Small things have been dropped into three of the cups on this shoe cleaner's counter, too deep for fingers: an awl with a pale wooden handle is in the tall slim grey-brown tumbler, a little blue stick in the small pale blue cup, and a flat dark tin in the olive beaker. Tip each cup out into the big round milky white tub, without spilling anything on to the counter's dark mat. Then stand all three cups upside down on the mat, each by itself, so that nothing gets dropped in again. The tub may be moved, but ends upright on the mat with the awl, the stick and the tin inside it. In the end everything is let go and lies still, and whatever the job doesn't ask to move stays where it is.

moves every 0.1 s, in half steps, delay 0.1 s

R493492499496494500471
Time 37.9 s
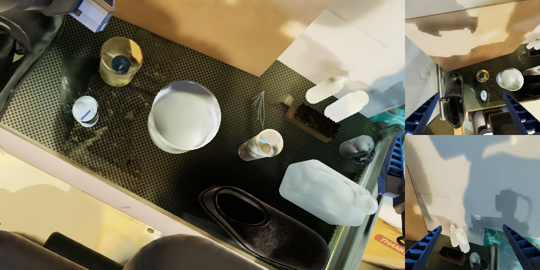C574 R623656271521528594598500479101e570680178 L494627309532584544582498442101e409578270

R488484499490490498471
R468482498480480494484e584464462
R445484495472470493500e607446454
R427514490466464489500
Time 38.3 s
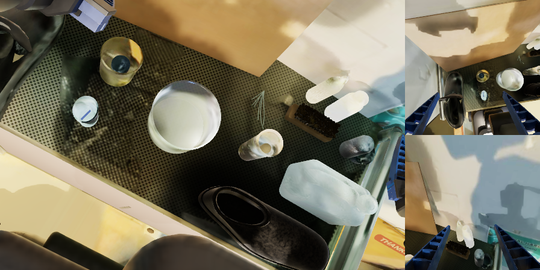C574 R616653270508540591600497493073e582674174 L494627309532584544582498442101e409578270

R419532492467464491500
R411550494471466494500e548460471
R413558495471468494500e545458468
R416574491468468493500
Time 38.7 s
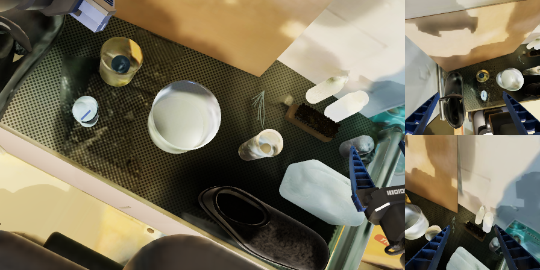C574 R599662269489559580598493518073e594666170 L494627309532584544582498442101e409578270

R417574493471468494500
R423570497471466494500e543460511
R431568499469466495500e554448521
R456556501472472493500
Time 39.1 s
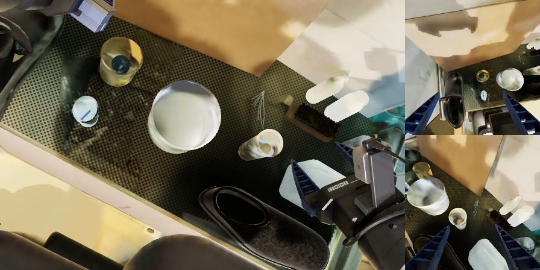C574 R584675268476573564592495539073e600660170 L494627309532584544582498442101e409578270

R469538504478476495500
R484520503485482496500e536456529
R494510505490488498500e537450513
R503506501495496498500
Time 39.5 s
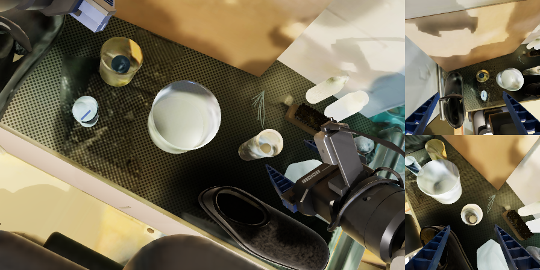C574 R579682268469582548584500554073e608653177 L494627309532584544582498442101e409578270

hold
hold
hold
R496516506 L495500494497498495500
R493530514 L492500488496498491500
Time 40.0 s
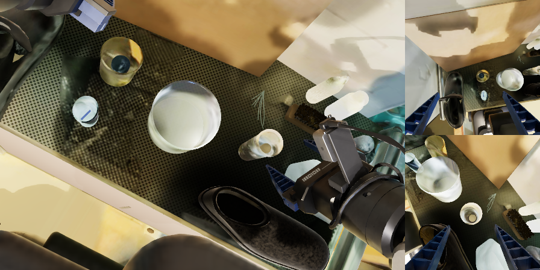C574 R579683268470582548584500554073e609650177 L494627309533584544582498443101e408579269

R485548520e502496504 L484502476491496482500
R483558526e505492506 L479502466487494473500
R489554519 L478502462485492467500
R486542518 L478502464486492465500
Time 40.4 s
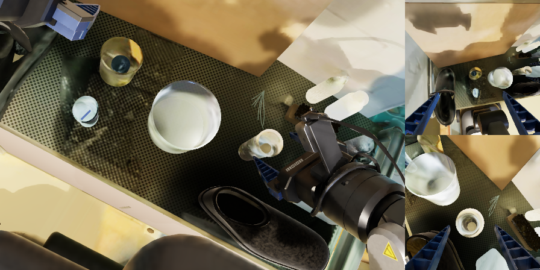C574 R576692273470582548584500554073e609651178 L491628304543581539583481447101e401592268

R487526515 L479502466486494465500
R492516511e511484508 L482502467484494466500
R497506508500500500460e517474503 L484502470484492466472e470588446
R503504501499500498460 L484504472484492466472e474578431
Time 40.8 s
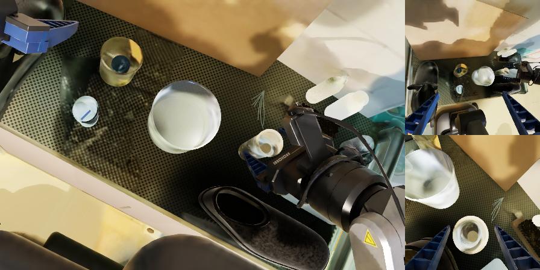C574 R574697275469582548584500554066e609651180 L487628296561572532577456454095e393615264

R500500500500500500460 L483510477483492468483
R502500499500500500460 L485508478482492467500
R502500499500500500472 L491506480482492467500e494568423
R500500500500500500473e509484500 L493508481482494467500e496554413
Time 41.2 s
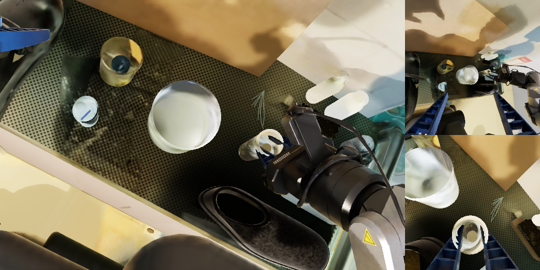C574 R574697275469582548584500554027e610649180 L484629292576559528565433465074e391632251

R500488500500500500473e514476502 L493514486478492468500
R500476500499498498473 L497514488478492468500
R494450505504500505490 L502512490480494467500e515540429
R489430510510500511490 L506512493479494466500e515532429
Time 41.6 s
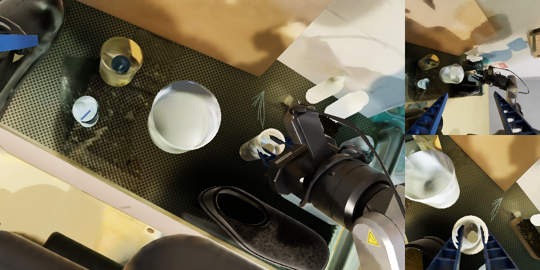C574 R573693275468582548584502554027e612646179 L483631289588541524546414479074e393645235

R483418515520502524490 L507520497476494467500
R475416521527504534490 L512518501476494469500
R469424519526504536490 L518516505476494469500
R460426523528504535490 L520518510476494469500
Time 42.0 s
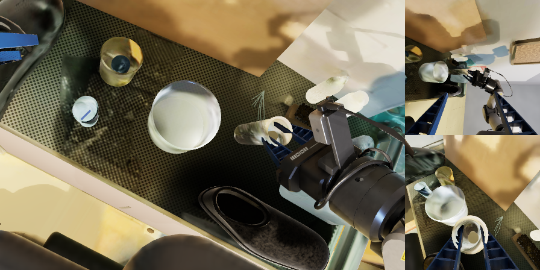C574 R568676279453564560584511554027e611647175 L486635289594524523526403496074e398653224

R453428527529504537490 L527522514476494469500
R447428528527504538490 L533522518476494469500
R441430530526504536490 L539524521477494471500
R435432531526504536490 L541526527476494472500
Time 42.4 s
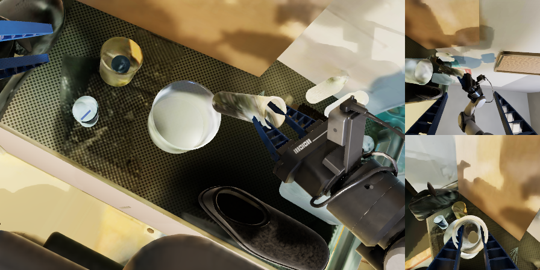C574 R559663284443541571582520554027e606654173 L491639292596510524507401511074e405660221

R429436532526502536490 L548526531476494472500
R425440533525502535490 L552528535476494474500
R421442535525502535490 L550524531481494478500
R417444535523502535490e417566535 L545522530482496482500
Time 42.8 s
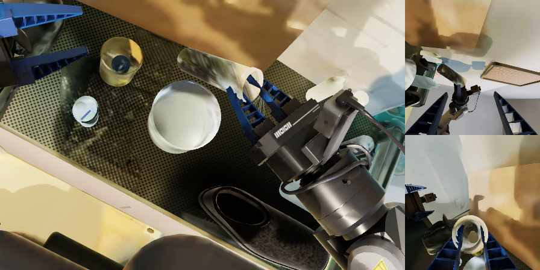C574 R543648292438508578576531557027e594666177 L502645300595495530486405528074e413669221

R422452531522502532490e414558534 L532516520487498486500
R429458527520500528490 L522510514494498492500
R451476519511500519490 L510504506e497498504
R470486512506500513490 Le490494502
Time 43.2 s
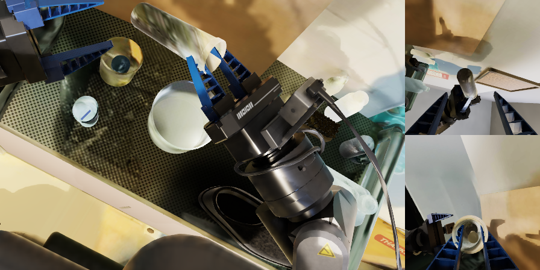C574 R530640297439488578571536561027e582675182 L506647303594490532480408533074e417672223

R488492508505502506490
R495498503
hold
hold
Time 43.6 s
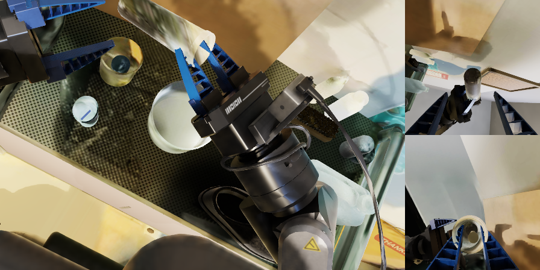C574 R528639299440483578570537562027e578677184 L506647303594490532479408533074e416671223

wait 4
L521498508
L543496515
L561490516
L566488517
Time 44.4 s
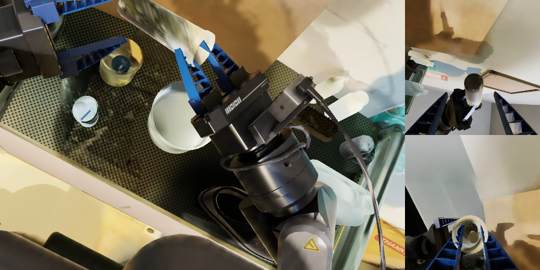C574 R528639299440483578570537562027e578677184 L513647306594491532479408534074e417672228

L550490512e496498548
L532494507e488492535
L514500502500502500460
L506498499500500500460
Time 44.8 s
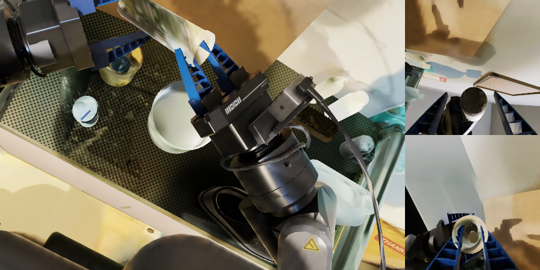C574 R528639299440483578570537562027e578677184 L520646308594490532479408533067e417672235

L500498500500500500460
L501498497500500500460
L499498498500500500471
L500496500500500500475
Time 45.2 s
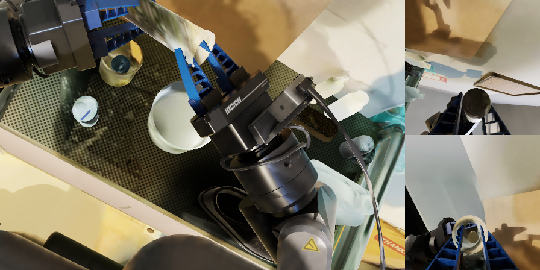C574 R528639299440482578569537562027e578677184 L520646307594491532480408534026e416672236

L500496500500500500475
L500496500500500500475
R503504501497500499540 L500498500
R503506501497500499540 L500500500
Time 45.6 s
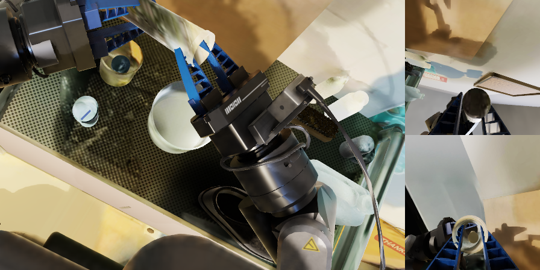C574 R528639299440483578569537561030e578677183 L520646307594491532480408534026e416672236

R508504489500500500539
R515504480500498500519
R529508464497498504505 L496510502
R539508453494500507500 L494520505e494496496
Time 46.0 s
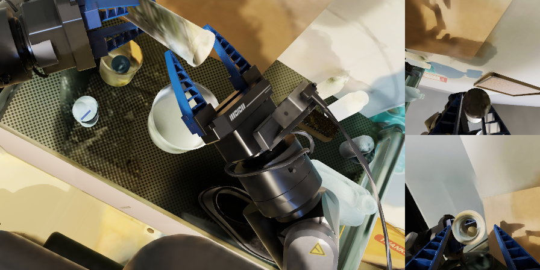C574 R531640295439483578568538562072e579676179 L520647307594491531480408533026e416672235

R538512458484500518500 L492532506511498510490e485490501
R531510468478498528500 L495542503523498520490
R527510474477496531500 L502556495529498528490
R529510477477498531500 L506566490532498534490
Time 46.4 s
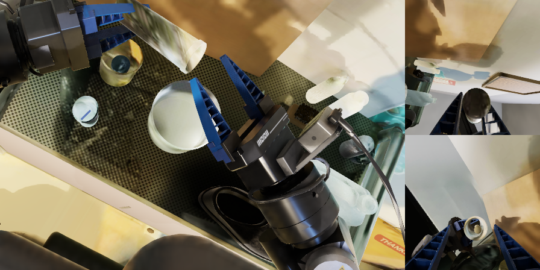C574 R537642288441483579561555557072e580675171 L519654308595496532489403522026e414671235

R531514481477498531500 L513564485532500534490
R529514482477498531500 L517560485532502534490
R530516484477498531500 L521550483531504536490
R533516485477498531500 L525540482531506536490
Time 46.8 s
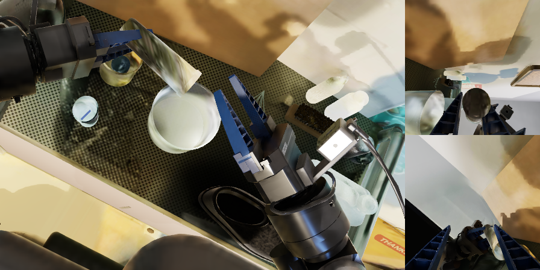C574 R542645284443483581544576547072e580674165 L522668306593514534514401500026e412669236

R533518486478498533500 L527522483532512536490
R533520486480498532500e490500483 L530514484532514534490
R533520486480496532500 L532500489533516533490
R535518486479496534500 L534494488531518532490
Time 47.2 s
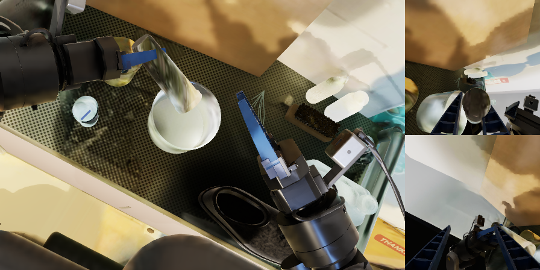C574 R549648281445483582524591535072e579673160 L527674303590531532539411477026e413668244

R535518486478498533500 L533482491532522531490
R533518485480498532500 L535480490532526529490e541498578
R531518485481496534500 L535478490532528525490e543494577
R531518485481496534500 L537476489530530521490
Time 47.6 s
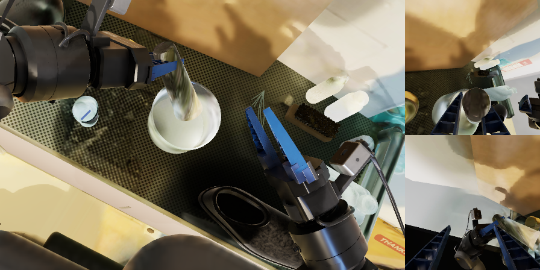C574 R556652278448482583496598519072e579671157 L534672300586546524551432448026e419666261

R529516486481496534500 L532482487532532520490
R527516487481496534500 L531482485533534518490
R522514490481496531500 L527488483531534514490
R518510491484496527500 L526488481532536511490
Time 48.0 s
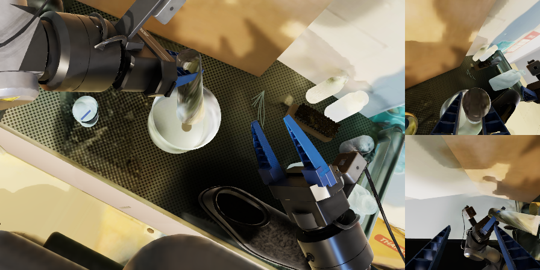C574 R561655276449481584475597507072e579670154 L539670298584552516545450426026e424661273

R511506495489496523500e497500499 L520492477533536509490
R507506497490496520500e496502500 L517492476532536507490
R506502499493498514500 L514494473531534505490
R504500500497498508500 L512494474534534502490
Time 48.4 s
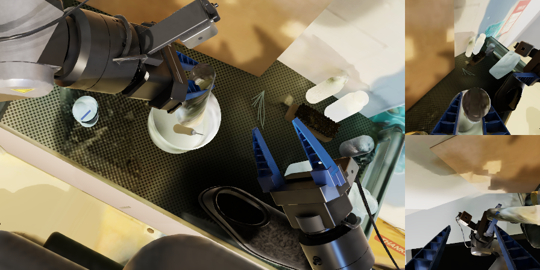C574 R563656275450480584460592497072e579670154 L543668293583555507525473407026e426656280

L507496472533534500490
L502496472532532498490
L500496478523522498490
L499498485514512498490
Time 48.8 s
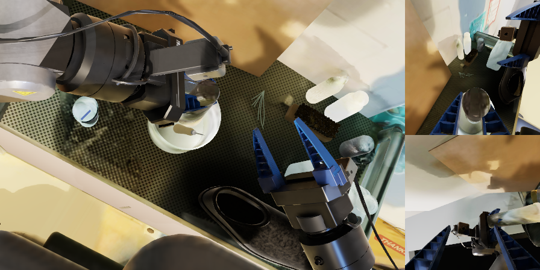C574 R563656275450480584458590496072e579670154 L544668287584554500501497400026e425653282

L486496493506506499490
L471496500
L441492501502504499490
L416492496
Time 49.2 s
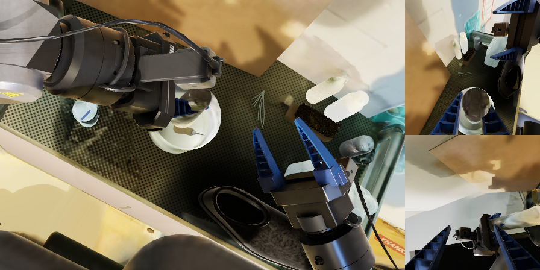C574 R563656275450480584457590496072e579670154 L538667285585553497496500400026e418650279

L410512478501504502490
L415530461499508503490
L438556448498508501490
L457576447498506501490
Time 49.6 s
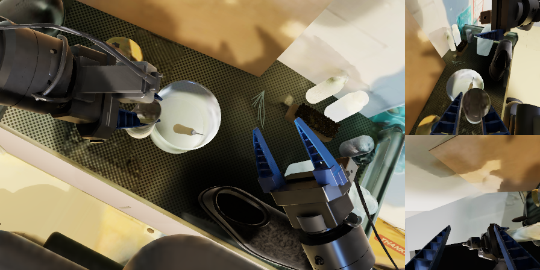C574 R563656275450480584457590496072e579670154 L523671280584553493491501400026e404645268

L478584453496508500490
L491584467496508500490
L497570484
L500556491
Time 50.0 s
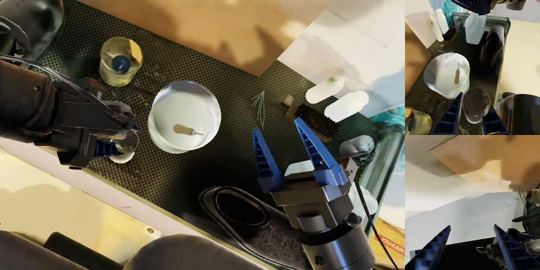C574 R563656275450480584457590496072e579670154 L519687272584553488486500401026e400649257

L501536497
L501524497
L500510500
hold
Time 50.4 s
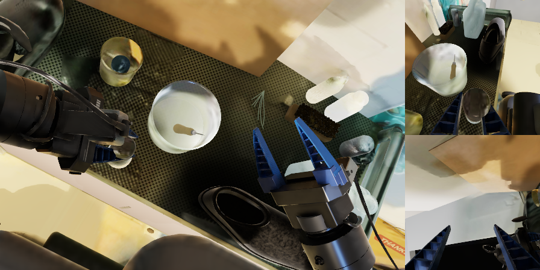C574 R563656275450480584457590496072e579670154 L519694272584553488486500401026e401652255

hold
hold
L501502502
L500506500
L502508499
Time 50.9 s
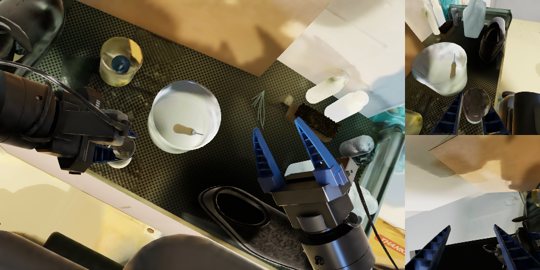C574 R563656275450480584457590496072e579670154 L519695272584553488486500401026e401652254

L502508499
L500508500
L500506500
L500508500
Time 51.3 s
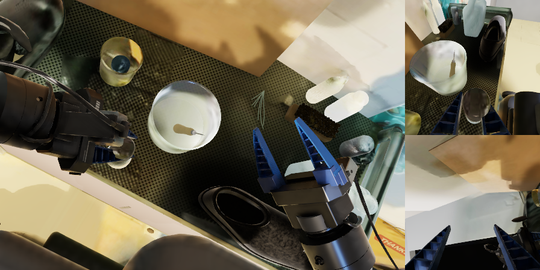C574 R563656275450480584457590496072e579670154 L519696272584553488486500401026e401653254

L502508499
L502508499
L500506500
L500508500
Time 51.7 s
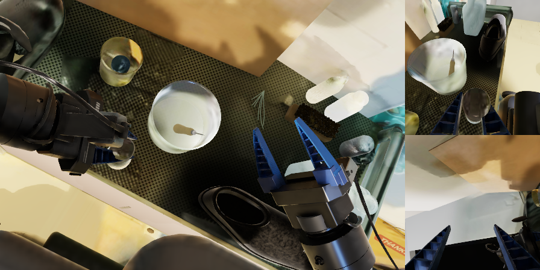C574 R563656275450480584457590496072e579670154 L519697271584553488486500401026e402654253

L500500500
L500500500
hold
hold
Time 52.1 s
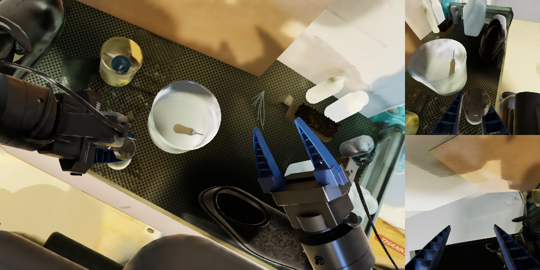C574 R563656275450480584457590496072e579670154 L519697272584553488486500401026e402654253

hold
L500500500500502500540
L500500500500500500540
L500500500500500500540
L500500500502500499522
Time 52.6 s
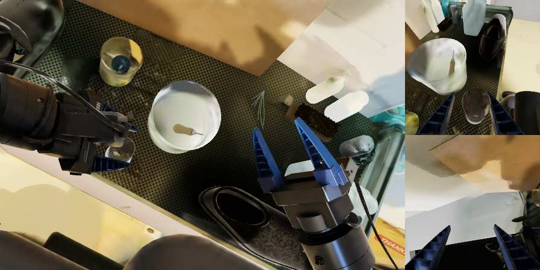C574 R563656275450480584457590496072e579670154 L519698272584553488486500401058e402654253

L500500500500500500508
hold
hold
hold
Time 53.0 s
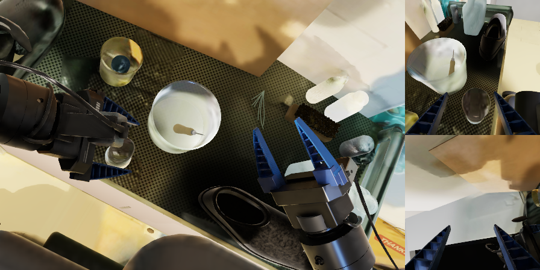C574 R563656275450480584457590496072e579670154 L519698272584553488486500401073e401653253

hold
L492486502
L483472501
L466454512502496508500
L454444520501492517500
L448476545505490529500
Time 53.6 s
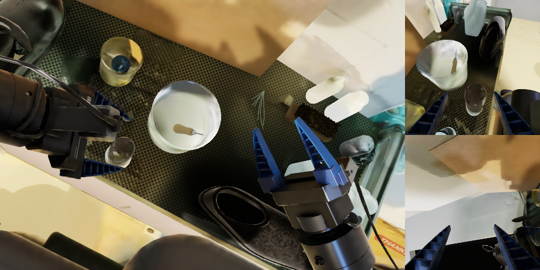C574 R563656275450480584457590496072e579670154 L514691273582556489488498401073e398647255

L446512563506488537500
L439522567507486539500
L430518558506486537500
L441516539504488531500
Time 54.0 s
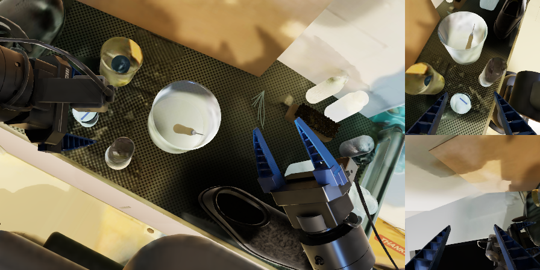C574 R563656275450480584457590496072e579670154 L502693283565576497498498400073e397637263

L457514527504490527500
L481512511502494519500
L499510503501498511500
L504506500
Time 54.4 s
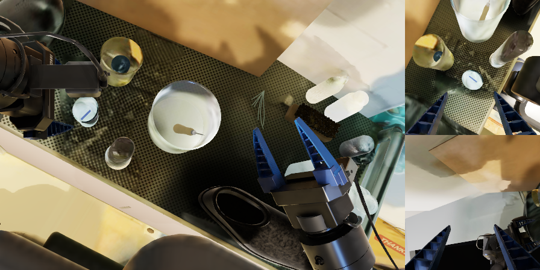C574 R563656275450480584457590496072e579670154 L494696288551586503505500400073e398632267

hold
hold
hold
L509514500
L517530499
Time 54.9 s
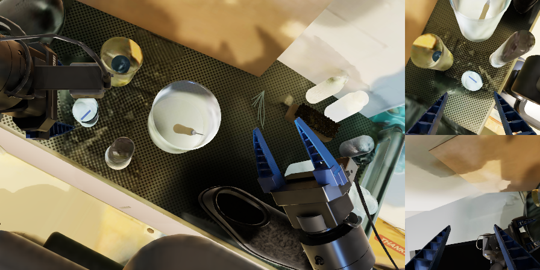C574 R563656275450480584457590496072e579670154 L495697288550586503505500400073e399634269

L526548494
L531558494
L529550495
L525540497
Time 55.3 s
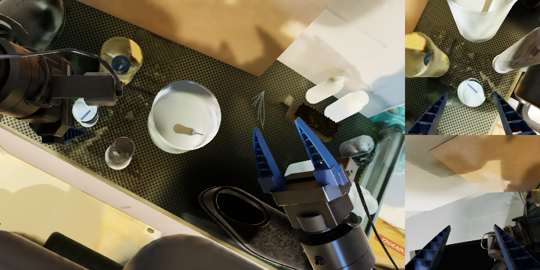C574 R563656275450480584457590496072e579670154 L500707288550586503505500400073e404643269

L517526499
L510516498
L504506500500500500460
L503502501500500500460
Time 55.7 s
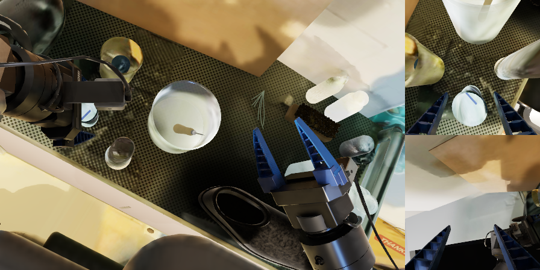C574 R563656275450480584457590496072e579670154 L503711288550586502505500400060e406647269

L501500502500500500460
L500500500500500500460
L500500500500500500469
L500500500500500500469
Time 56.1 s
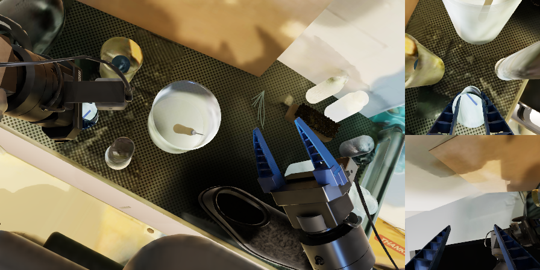C574 R563656275450480584457590496072e579670154 L503711288550586503505500400032e406647270

L500500500500500500469
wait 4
L500488500
L502476499
L513452500498500492490
L522436500494498483490
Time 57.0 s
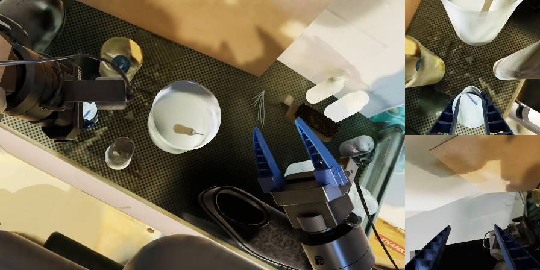C574 R563656275450480584457590496072e579670154 L504707287552586501505498400032e406646270

L532428502488496470490
L539428499484496461490
L546432503483492459490
L554432501483492459490
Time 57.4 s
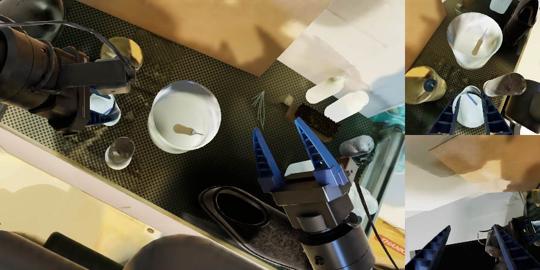C574 R563656275450480584457590496072e579670154 L512692287572570495506487401032e404645268

L562432499481494460490
L565432502482494462490
L570430502484494461490
L573428501484494461490
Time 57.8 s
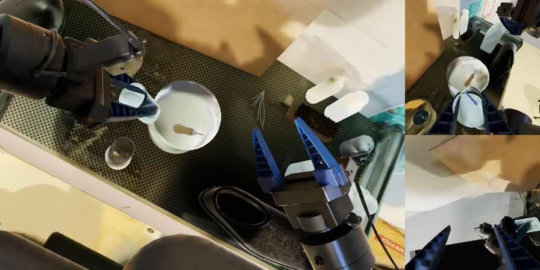C574 R563656275450480584457590496072e579670154 L526678286588546490504473404032e407653265

L575430500482494462490
L577430499484496461490
L579430498484496461490
L579430498482494462490
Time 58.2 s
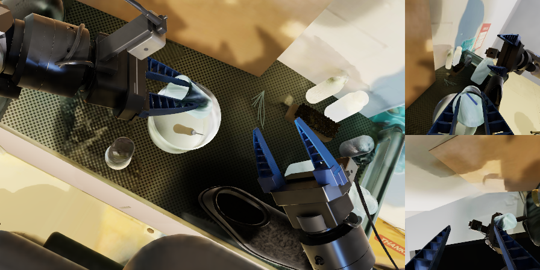C574 R563656275450480584457590496072e579670154 L541663286598519490498461408032e417663264

L570438498485496467490
L562446499488498470490
L543460502491498480490
L527476501492498488490
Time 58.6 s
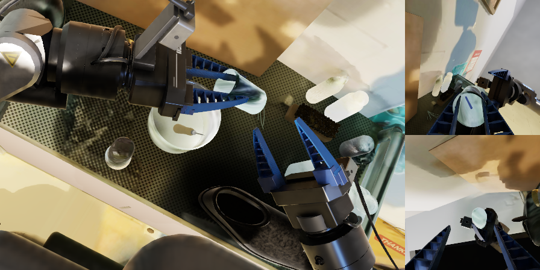C574 R563656275450480584457590496072e579670154 L553653286600499491492454412032e428671262

L510488502497498495490
L503496501
hold
hold
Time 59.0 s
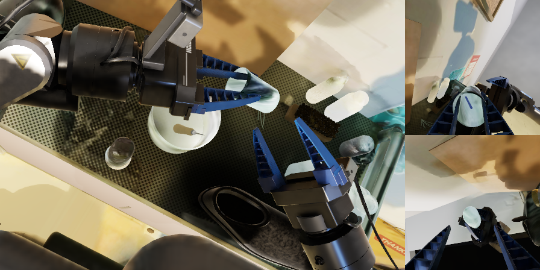C574 R563656275450480584457590496072e580670155 L555651286600496492491452413032e430672262

R489496519
R476490538
R467486551
R462484556
R471486542
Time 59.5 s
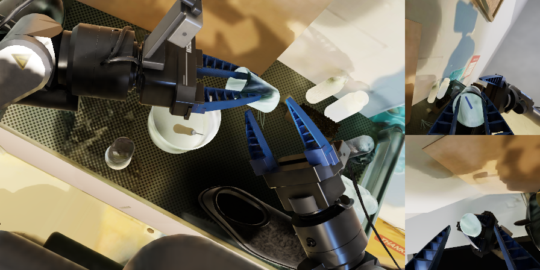C574 R559655283450480584457590496072e581671159 L555651286600495492491452413032e430672262

R482490526
R493496512500500500460
R495500504500502500460
R498502501500502500460
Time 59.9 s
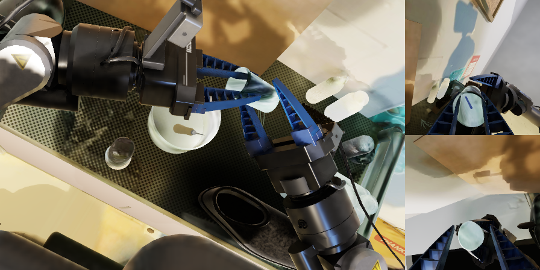C574 R556653288450480584458590497039e583672164 L555651286600495492491452413032e430672262

R497502499500500500461
R500500500500500500469
R500500500500500500469
R500500500500500500469
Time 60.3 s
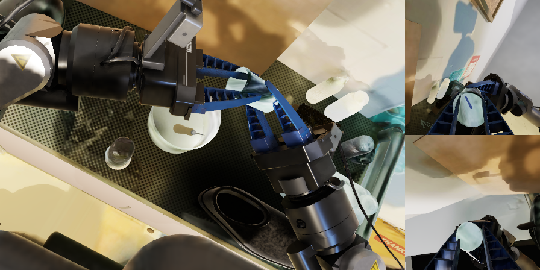C574 R556653287450480584458590497031e582672164 L555651286600495492491452413032e430672262

L500504500500500500540
R500504500 L500506500500500500540
L489506501499500498535
L480502500499500498515
R504510498 L460502504498500501500
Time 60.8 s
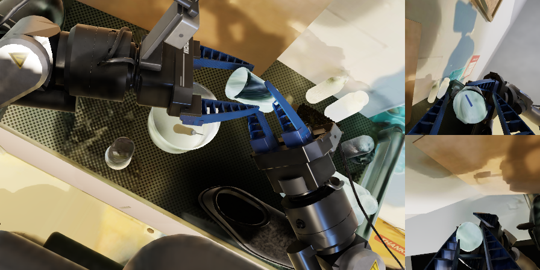C574 R556654287450480584458591497031e582672164 L554652286600495492491453412070e429672261

R508518494499500498490 L442500503502500504500
R508534494500498482490 L447506510505496515500
R504546494501496469490 L459510511508492525500
R497560495501494460490 L467514514511492528500
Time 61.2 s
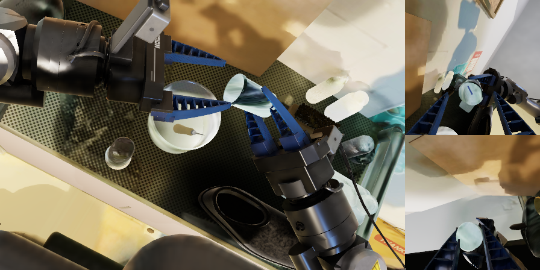C574 R556660286447486583469595496031e583672164 L543653288600505495498454411071e420667260

R488568494501492455490 L467520515509492529500
R483568497500492453490 L467524518509492529525
R479562499500490453490 L467528518511494528525
R480550500500488453490e524488513 L466534521510494526514
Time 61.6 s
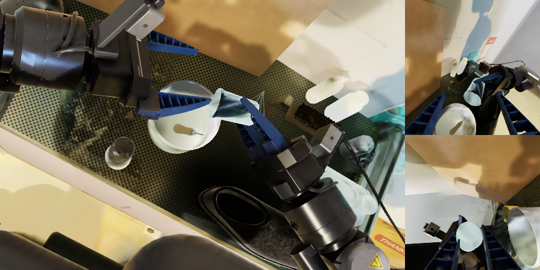C574 R553674285440504580502600496031e588669165 L536659292596527501512460409094e412658265

R481540502502488453490e527486516 L465536523508494525500
R482526504502488453490 L462540522508494525500
R485520505502486453490 L461542521508494525500
R485508505502484453490 L458544520508494525500
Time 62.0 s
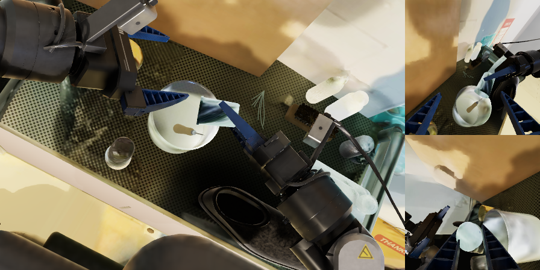C574 R551681286439522576532595497031e594666168 L529666296591542507522467408095e408652267

R485504505502484453490 L457546521507494523500
R485498505505482454490 L457546521507494523500
R485496505503480454490 L458548518505494524500
R486494507503480454490 L459548517507496523500
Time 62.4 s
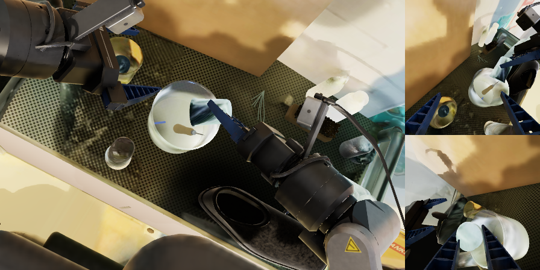C574 R548682287441542569561579503031e602659175 L520676301581557513531477408095e405647268

R486490507505478454490 L459550515507496523500
R485492505505478455490 L459550515505494524500
R485492505507478455490e509484556 L459548513506492526500
R484494503508478456490e502486556 L471540509508494525500
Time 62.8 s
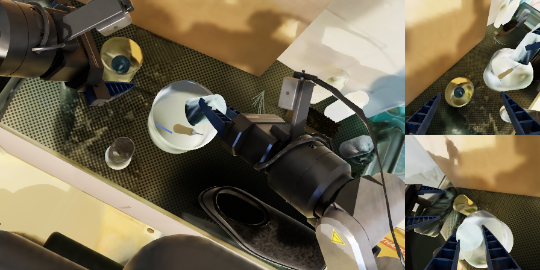C574 R546682288449559562582555515031e607654186 L511686305569569520539487409095e404644268

R479492503509476458490 L481534507507496523500
R480496500508476456490 L492524506504498518500
R479496501508476456490 L499516503502498514500
R478496500510476460490 L503510501502498510500
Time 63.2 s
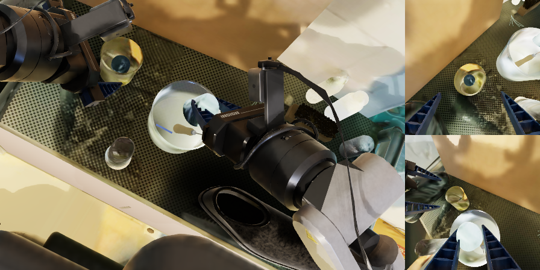C574 R544682288460571558591526531031e607650197 L507693307556579525544498410095e406644272

R479496499510478460490 L506504499503500505500
R486496498506484471490 L505502497
R487494500505488482490e507468528 L504500498
R511494499503494492490e521462501 L503500496e498488505
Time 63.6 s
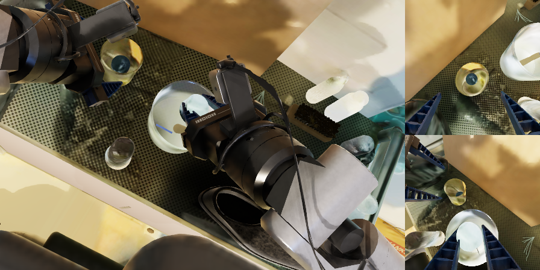C574 R540682288471577557590502544031e608645205 L507694307553580527544501410095e409645274

R532492498 L503500496e498488505
R574492498
R603492498
R611528496500502500490
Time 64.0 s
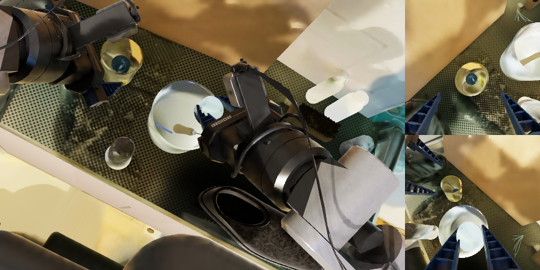C574 R549680287470577556588500547031e612640201 L507694307553580527544501410095e408644275

R597562494
R564592490
R534596493
R510590493
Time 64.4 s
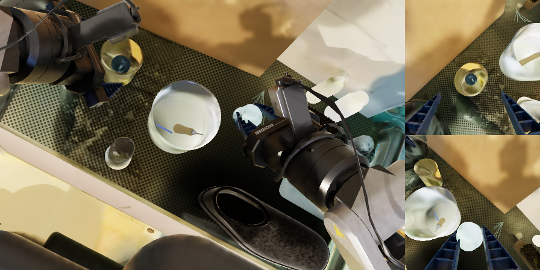C574 R565692287470576557588499547031e615639189 L508694307553580527544500410095e408644275

R504580494
R500562496e481538489
R498550496e482534491
R500532500
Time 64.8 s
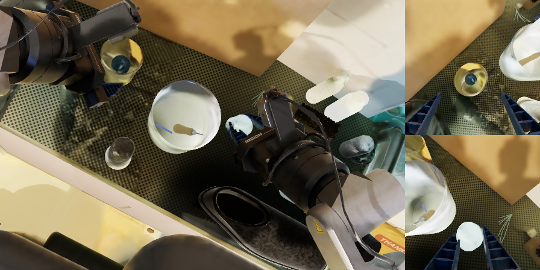C574 R566707286470577556588500547031e612646186 L508694307553580527544500410095e408644275

R500520500
R500510500
R498504501
hold
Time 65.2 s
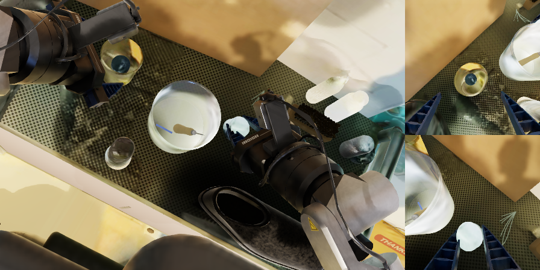C574 R567710286470577556589500546031e610649186 L508694307553580527544500410095e409644275

hold
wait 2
R500500500502498499533 L509514505
R500500500502498499533 L518528509
R501502497500500500528 L527546514
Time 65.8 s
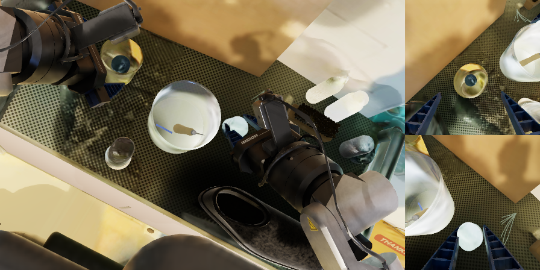C574 R566710286470577557588500547045e610649186 L509695308553580527544500410095e410645275

R501502497498500501508 L533554518
R505484491 L529548515
R509468487 L524538513
R511450486496508511500 L515526508
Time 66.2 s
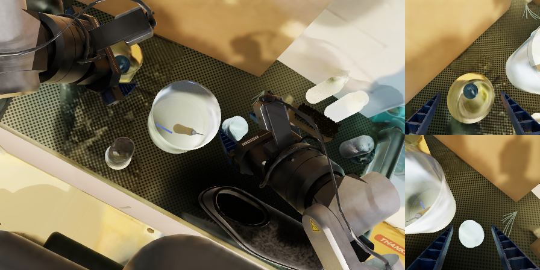C574 R567707285469577556588501547063e612646185 L515706311553580527544500410095e416652275

R509442482490516525500 L511516504
R511442486485524534500 L505508502500500500460
R508446489483528539500 L501504502500500500460
R505448491487528542500 L499502503500500500460
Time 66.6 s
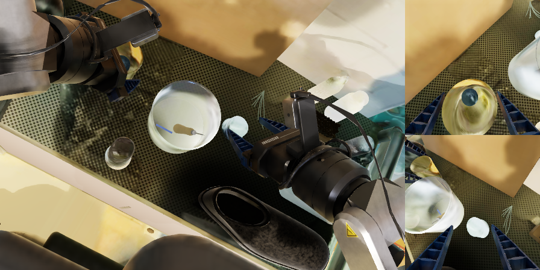C574 R567697282461574554591523535063e614642182 L516708311554580526544500410075e418654275

R505448491487530544500e500498471 L499502503500498500460
R504448494488530545533e496504469 L499502503500498500460
R501450493490528545533 L498502501501500502460
R501450493493528545520 L498488501
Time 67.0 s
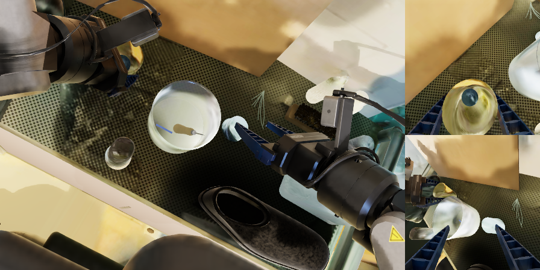C574 R566685280448562558581558510092e614641175 L517708311554580527544500410067e418654276

R502450490494528547500 L500476500
R501452488495526549500 L508446498498500490490
R501456488496526548500 L514426493495500480490
R499458489497524550500 L524416491491498467490
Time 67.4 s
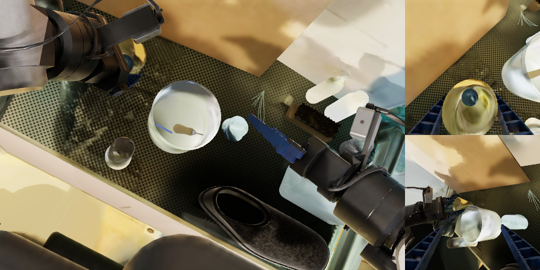C574 R566676279441547566560580496095e612642168 L518700310557578525544496410067e417652276

R498460487498522552500 L532416483487498458490
R502462490501520553500 L536418478485496454490
R501464488501520553500e449556462 L543420473485496454490
R504468489501518553500e443560467 L552422469485498454490
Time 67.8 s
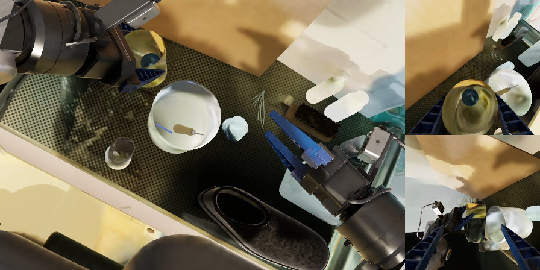C574 R566666277439522576520597488095e604651159 L527681305580557518540472413067e412653271

R502468490503514554500 L555422467486498456490
R504470494502514556500 L558426464486498456490
R502472495502512556500 L563426461485498454490
R501476497502510550500 L567432459485500454490
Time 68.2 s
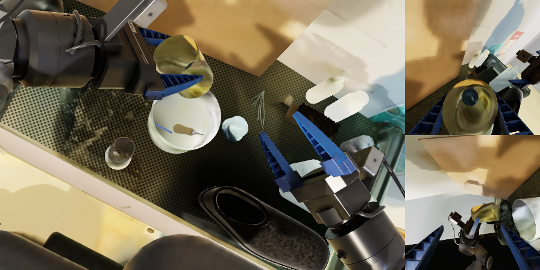C574 R566659276443496582479597490095e593661155 L540665298595529515528452417067e416661264

R500480500501508544500 L569434458485500454490
R501486502501504530500 L561446465486498460490
R501492502500502520500 L555454467487498464490
R500496500500500509500 L538470478491500476490
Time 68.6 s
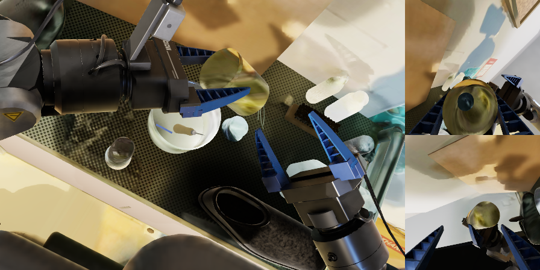C574 R566656276448483584458591492095e586666154 L551653291599504513513439422067e424671259

L524484486493500486490
L510492498497500493490
L504498498
hold
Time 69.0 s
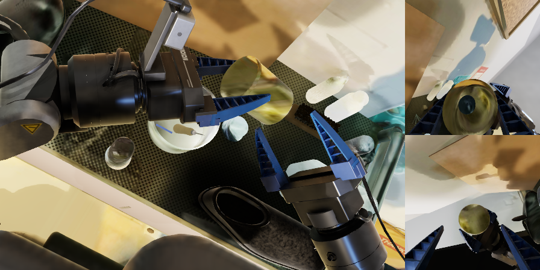C574 R566656276448482584456590492095e586667155 L555650288599495513506435424067e428674256

hold
hold
R487496519
R476492538
R467484551
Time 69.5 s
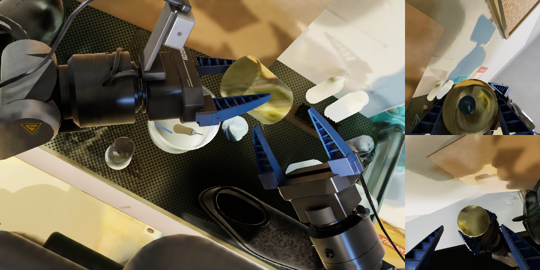C574 R565656278449483584456589491095e586667156 L555650288599495513507435424067e428674256

R462482556
R469484541
R480488527
R491492513500500500460
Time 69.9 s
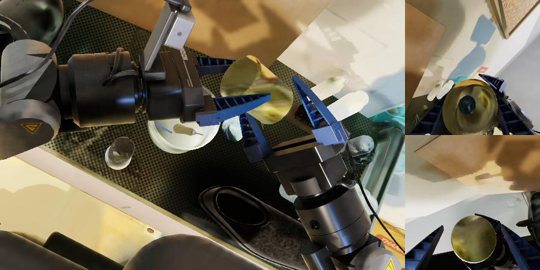C574 R559654287448482584456589491095e588669163 L555650288599495513507435424067e428674256

R498496505500502500460
R500498500501502497460
R500498500501500497460
R500498500501500497460
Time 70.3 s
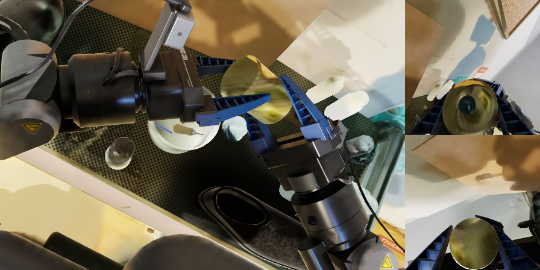C574 R558653288449482584455589491065e589669164 L556650288599495513507435424067e428674256

R500498500502500499460
R500500500 L500502500500500500530
R500502500 L500504500500500500530
L487504500500500500525
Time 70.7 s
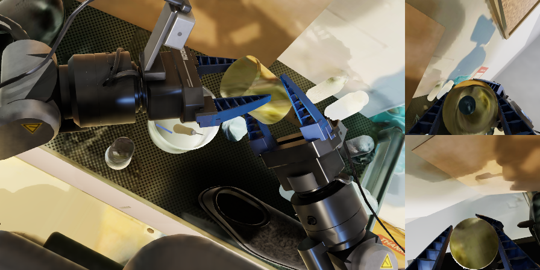C574 R558653288449482584456589492065e588669165 L556650288599494513507435424080e428674256

L472506498500500500506
R505506497501500497490 L444508498496502506500
R509516496 L422510499493504512500
R511532495503498483490 L411514509490504520500
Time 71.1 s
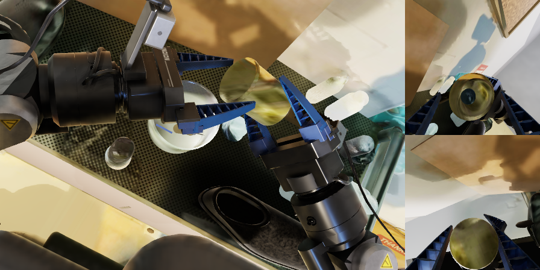C574 R558655288448482584457590492065e588669165 L548651287599497512507433426095e419669255

R506544493506496471490 L408518515487504524500
R499556494508496461490 L404516521493496514500
R493564494510496455490 L402514522500490504500
R487560495509494454490 L400514519503484496500
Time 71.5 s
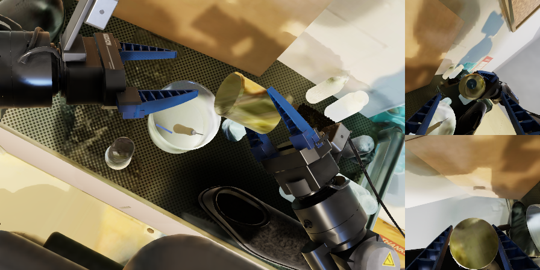C574 R558665286443491582479598496065e588669165 L529654290599509511514431429095e404656251

R481554498507492455490 L402506518508478489500
R481540498506492453490 L411504513507480486500
R482530500506492453490 L420502509507482486500
R483514501506490453490e530480512 L444502509505486491500
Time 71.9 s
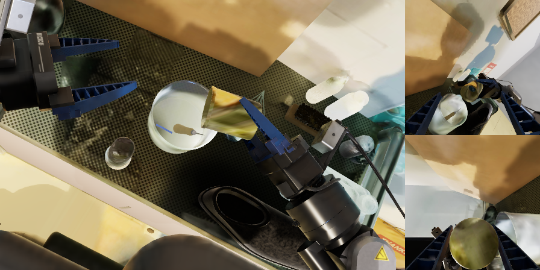C574 R555676286439508579512599500065e591667166 L510655293597501523518434427095e403659227

R484508503505488451490e535476517 L465502506502490495500
R484496508505488451490 L485498501
R484492508506486453490 L494500501
R483488506508484452490
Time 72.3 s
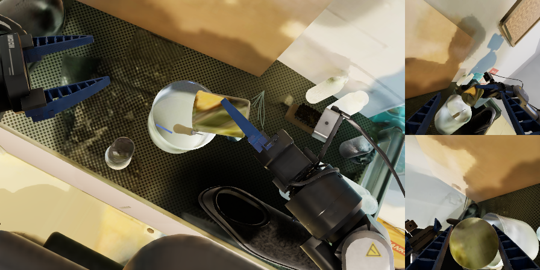C574 R552679286439529573549587506065e600661170 L504655294596497529520435427095e406661217

R483490506506484453490
R482490504506484453490
R483490506506482453490
R480490505506480453490
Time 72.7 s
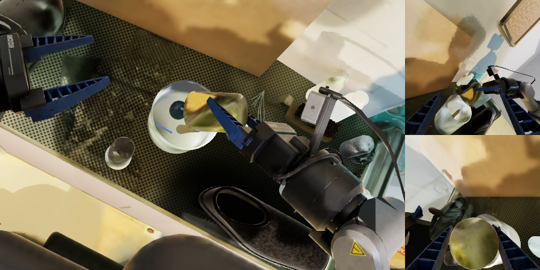C574 R549678287444547568574566515065e607654178 L504655294596497529520435427095e406661217

R478490506506480453490
R478492504505480454490
R476492505507480455490
R474492506508478456490e496490566
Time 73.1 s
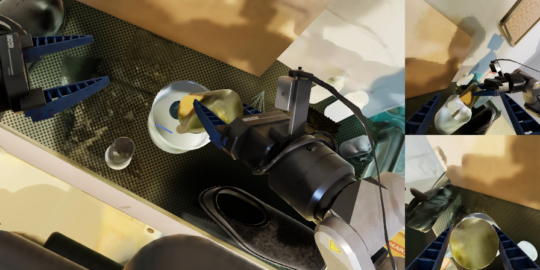C574 R547679288453562563588541525065e610650188 L504655294596497529520435427095e406661217

R472494502506478457490
R474492501507478459490
R473494499507478459490
R480494500508484470490
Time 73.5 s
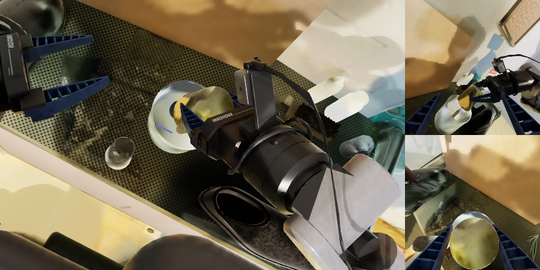C574 R542679288467574559591508541065e608646201 L504655294596497529520435427095e406661217

R483494501507488481490
R482494513502494490490e500474533
R474490525e496470542
R456490556502494499490
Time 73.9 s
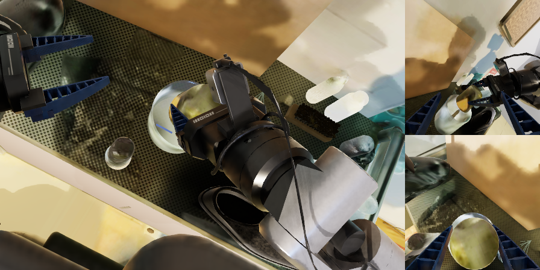C574 R539678289470575559589500545065e606644209 L504655294596497529520435427095e406661217

R437494577503492501490
R426508586503492501490
R427524588502492499490
R432548581500492500490
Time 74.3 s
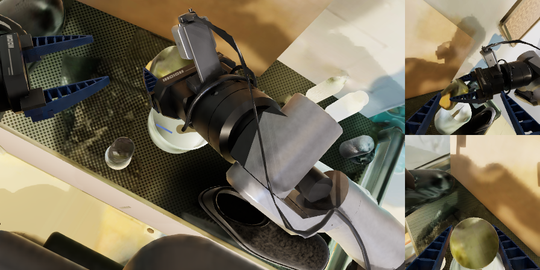C574 R527680304468575558587500549065e598644223 L504655294596497529520435427095e406661217

R439562573500492500490
R456574552500494500490
R467576538500494500490
R482576522
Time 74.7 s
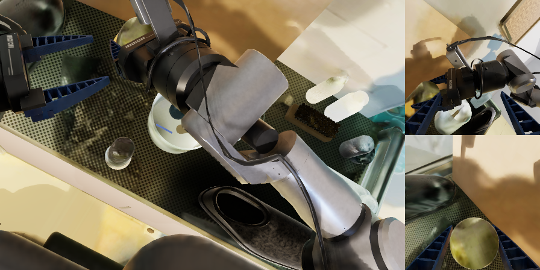C574 R516695318464575556584500554065e585648231 L504655294596497529520435427095e406661217

R488568512500496500490
R494556505
R496546502
R498528501
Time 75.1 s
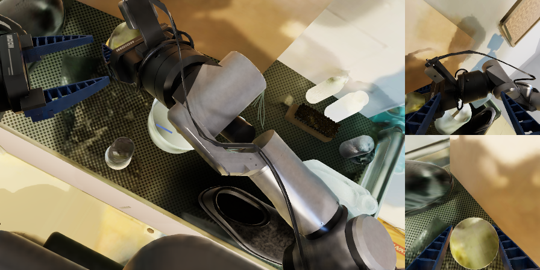C574 R515706320463575555583500555065e582652231 L504655294596497529520435427095e406661217

R498516501
R499506503
hold
hold
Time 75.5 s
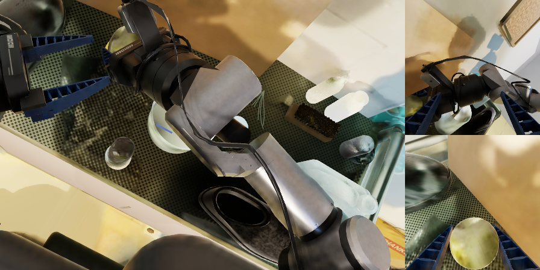C574 R515709320463575555583500555065e581653230 L504655294596497529520435427095e406661217

hold
hold
hold
hold
R498500501500500500531
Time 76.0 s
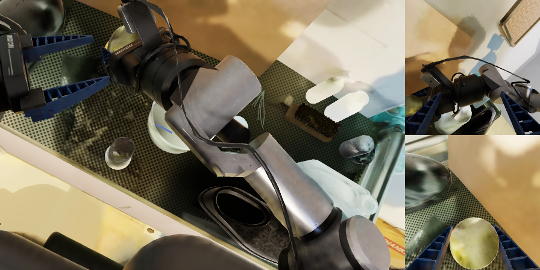C574 R515709320463575555583500555065e581653230 L504655294596497529520435427095e406661217

R500500500500500500531
R500500500500500500526
R500500500500500500507
hold
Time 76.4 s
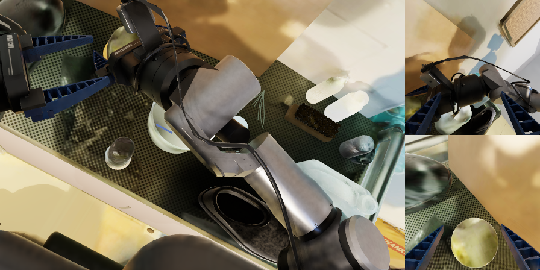C574 R514709320463575555583500555094e581653230 L504655294596497529520435427095e406661217

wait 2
R505486496
R506474490
R515442484
R518418478
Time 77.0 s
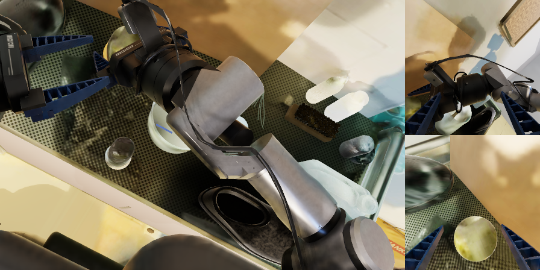C574 R515705318463575555583500556095e583652230 L504655294596497529520435427095e406661217

R516410483
R514418487
R510440493
R507460497e504494500
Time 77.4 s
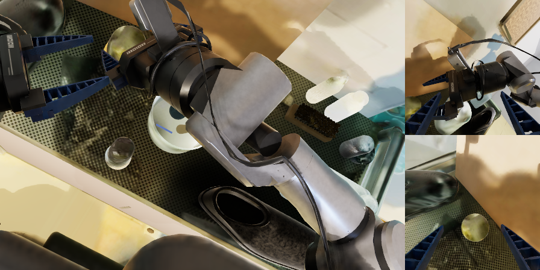C574 R518690314463575555583500556095e588647230 L504655294596497529520435427095e406661217

R504482498e499502498
R499492498
hold
hold
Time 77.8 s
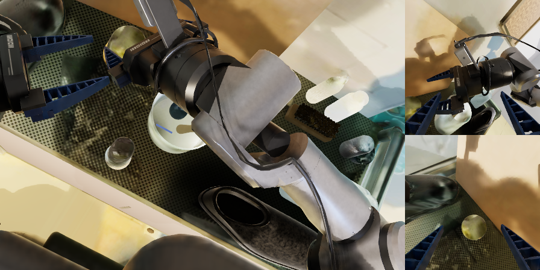C574 R518686314463575555583500556095e588646230 L504655294596497529520435427095e406661217

hold
hold
hold
hold
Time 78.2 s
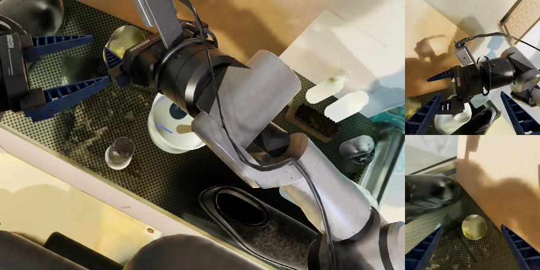C574 R518686314463575555583500556095e588646230 L504655294596497529520435427095e406661217

hold
hold
hold
hold
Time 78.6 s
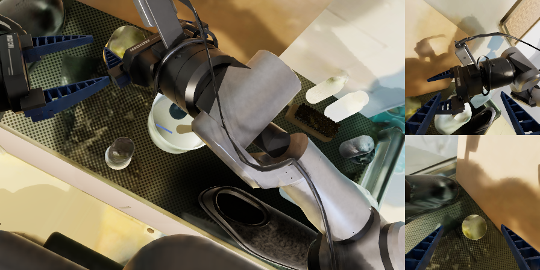C574 R518686314463575555583500556095e588646230 L504655294596497529520435427095e406661217

hold
hold
hold
hold
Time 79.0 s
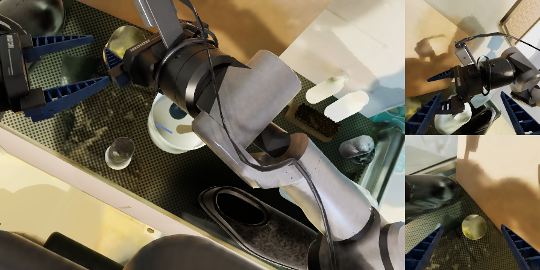C574 R518686314463575555583500556095e588646230 L504655294596497529520435427095e406661217

done
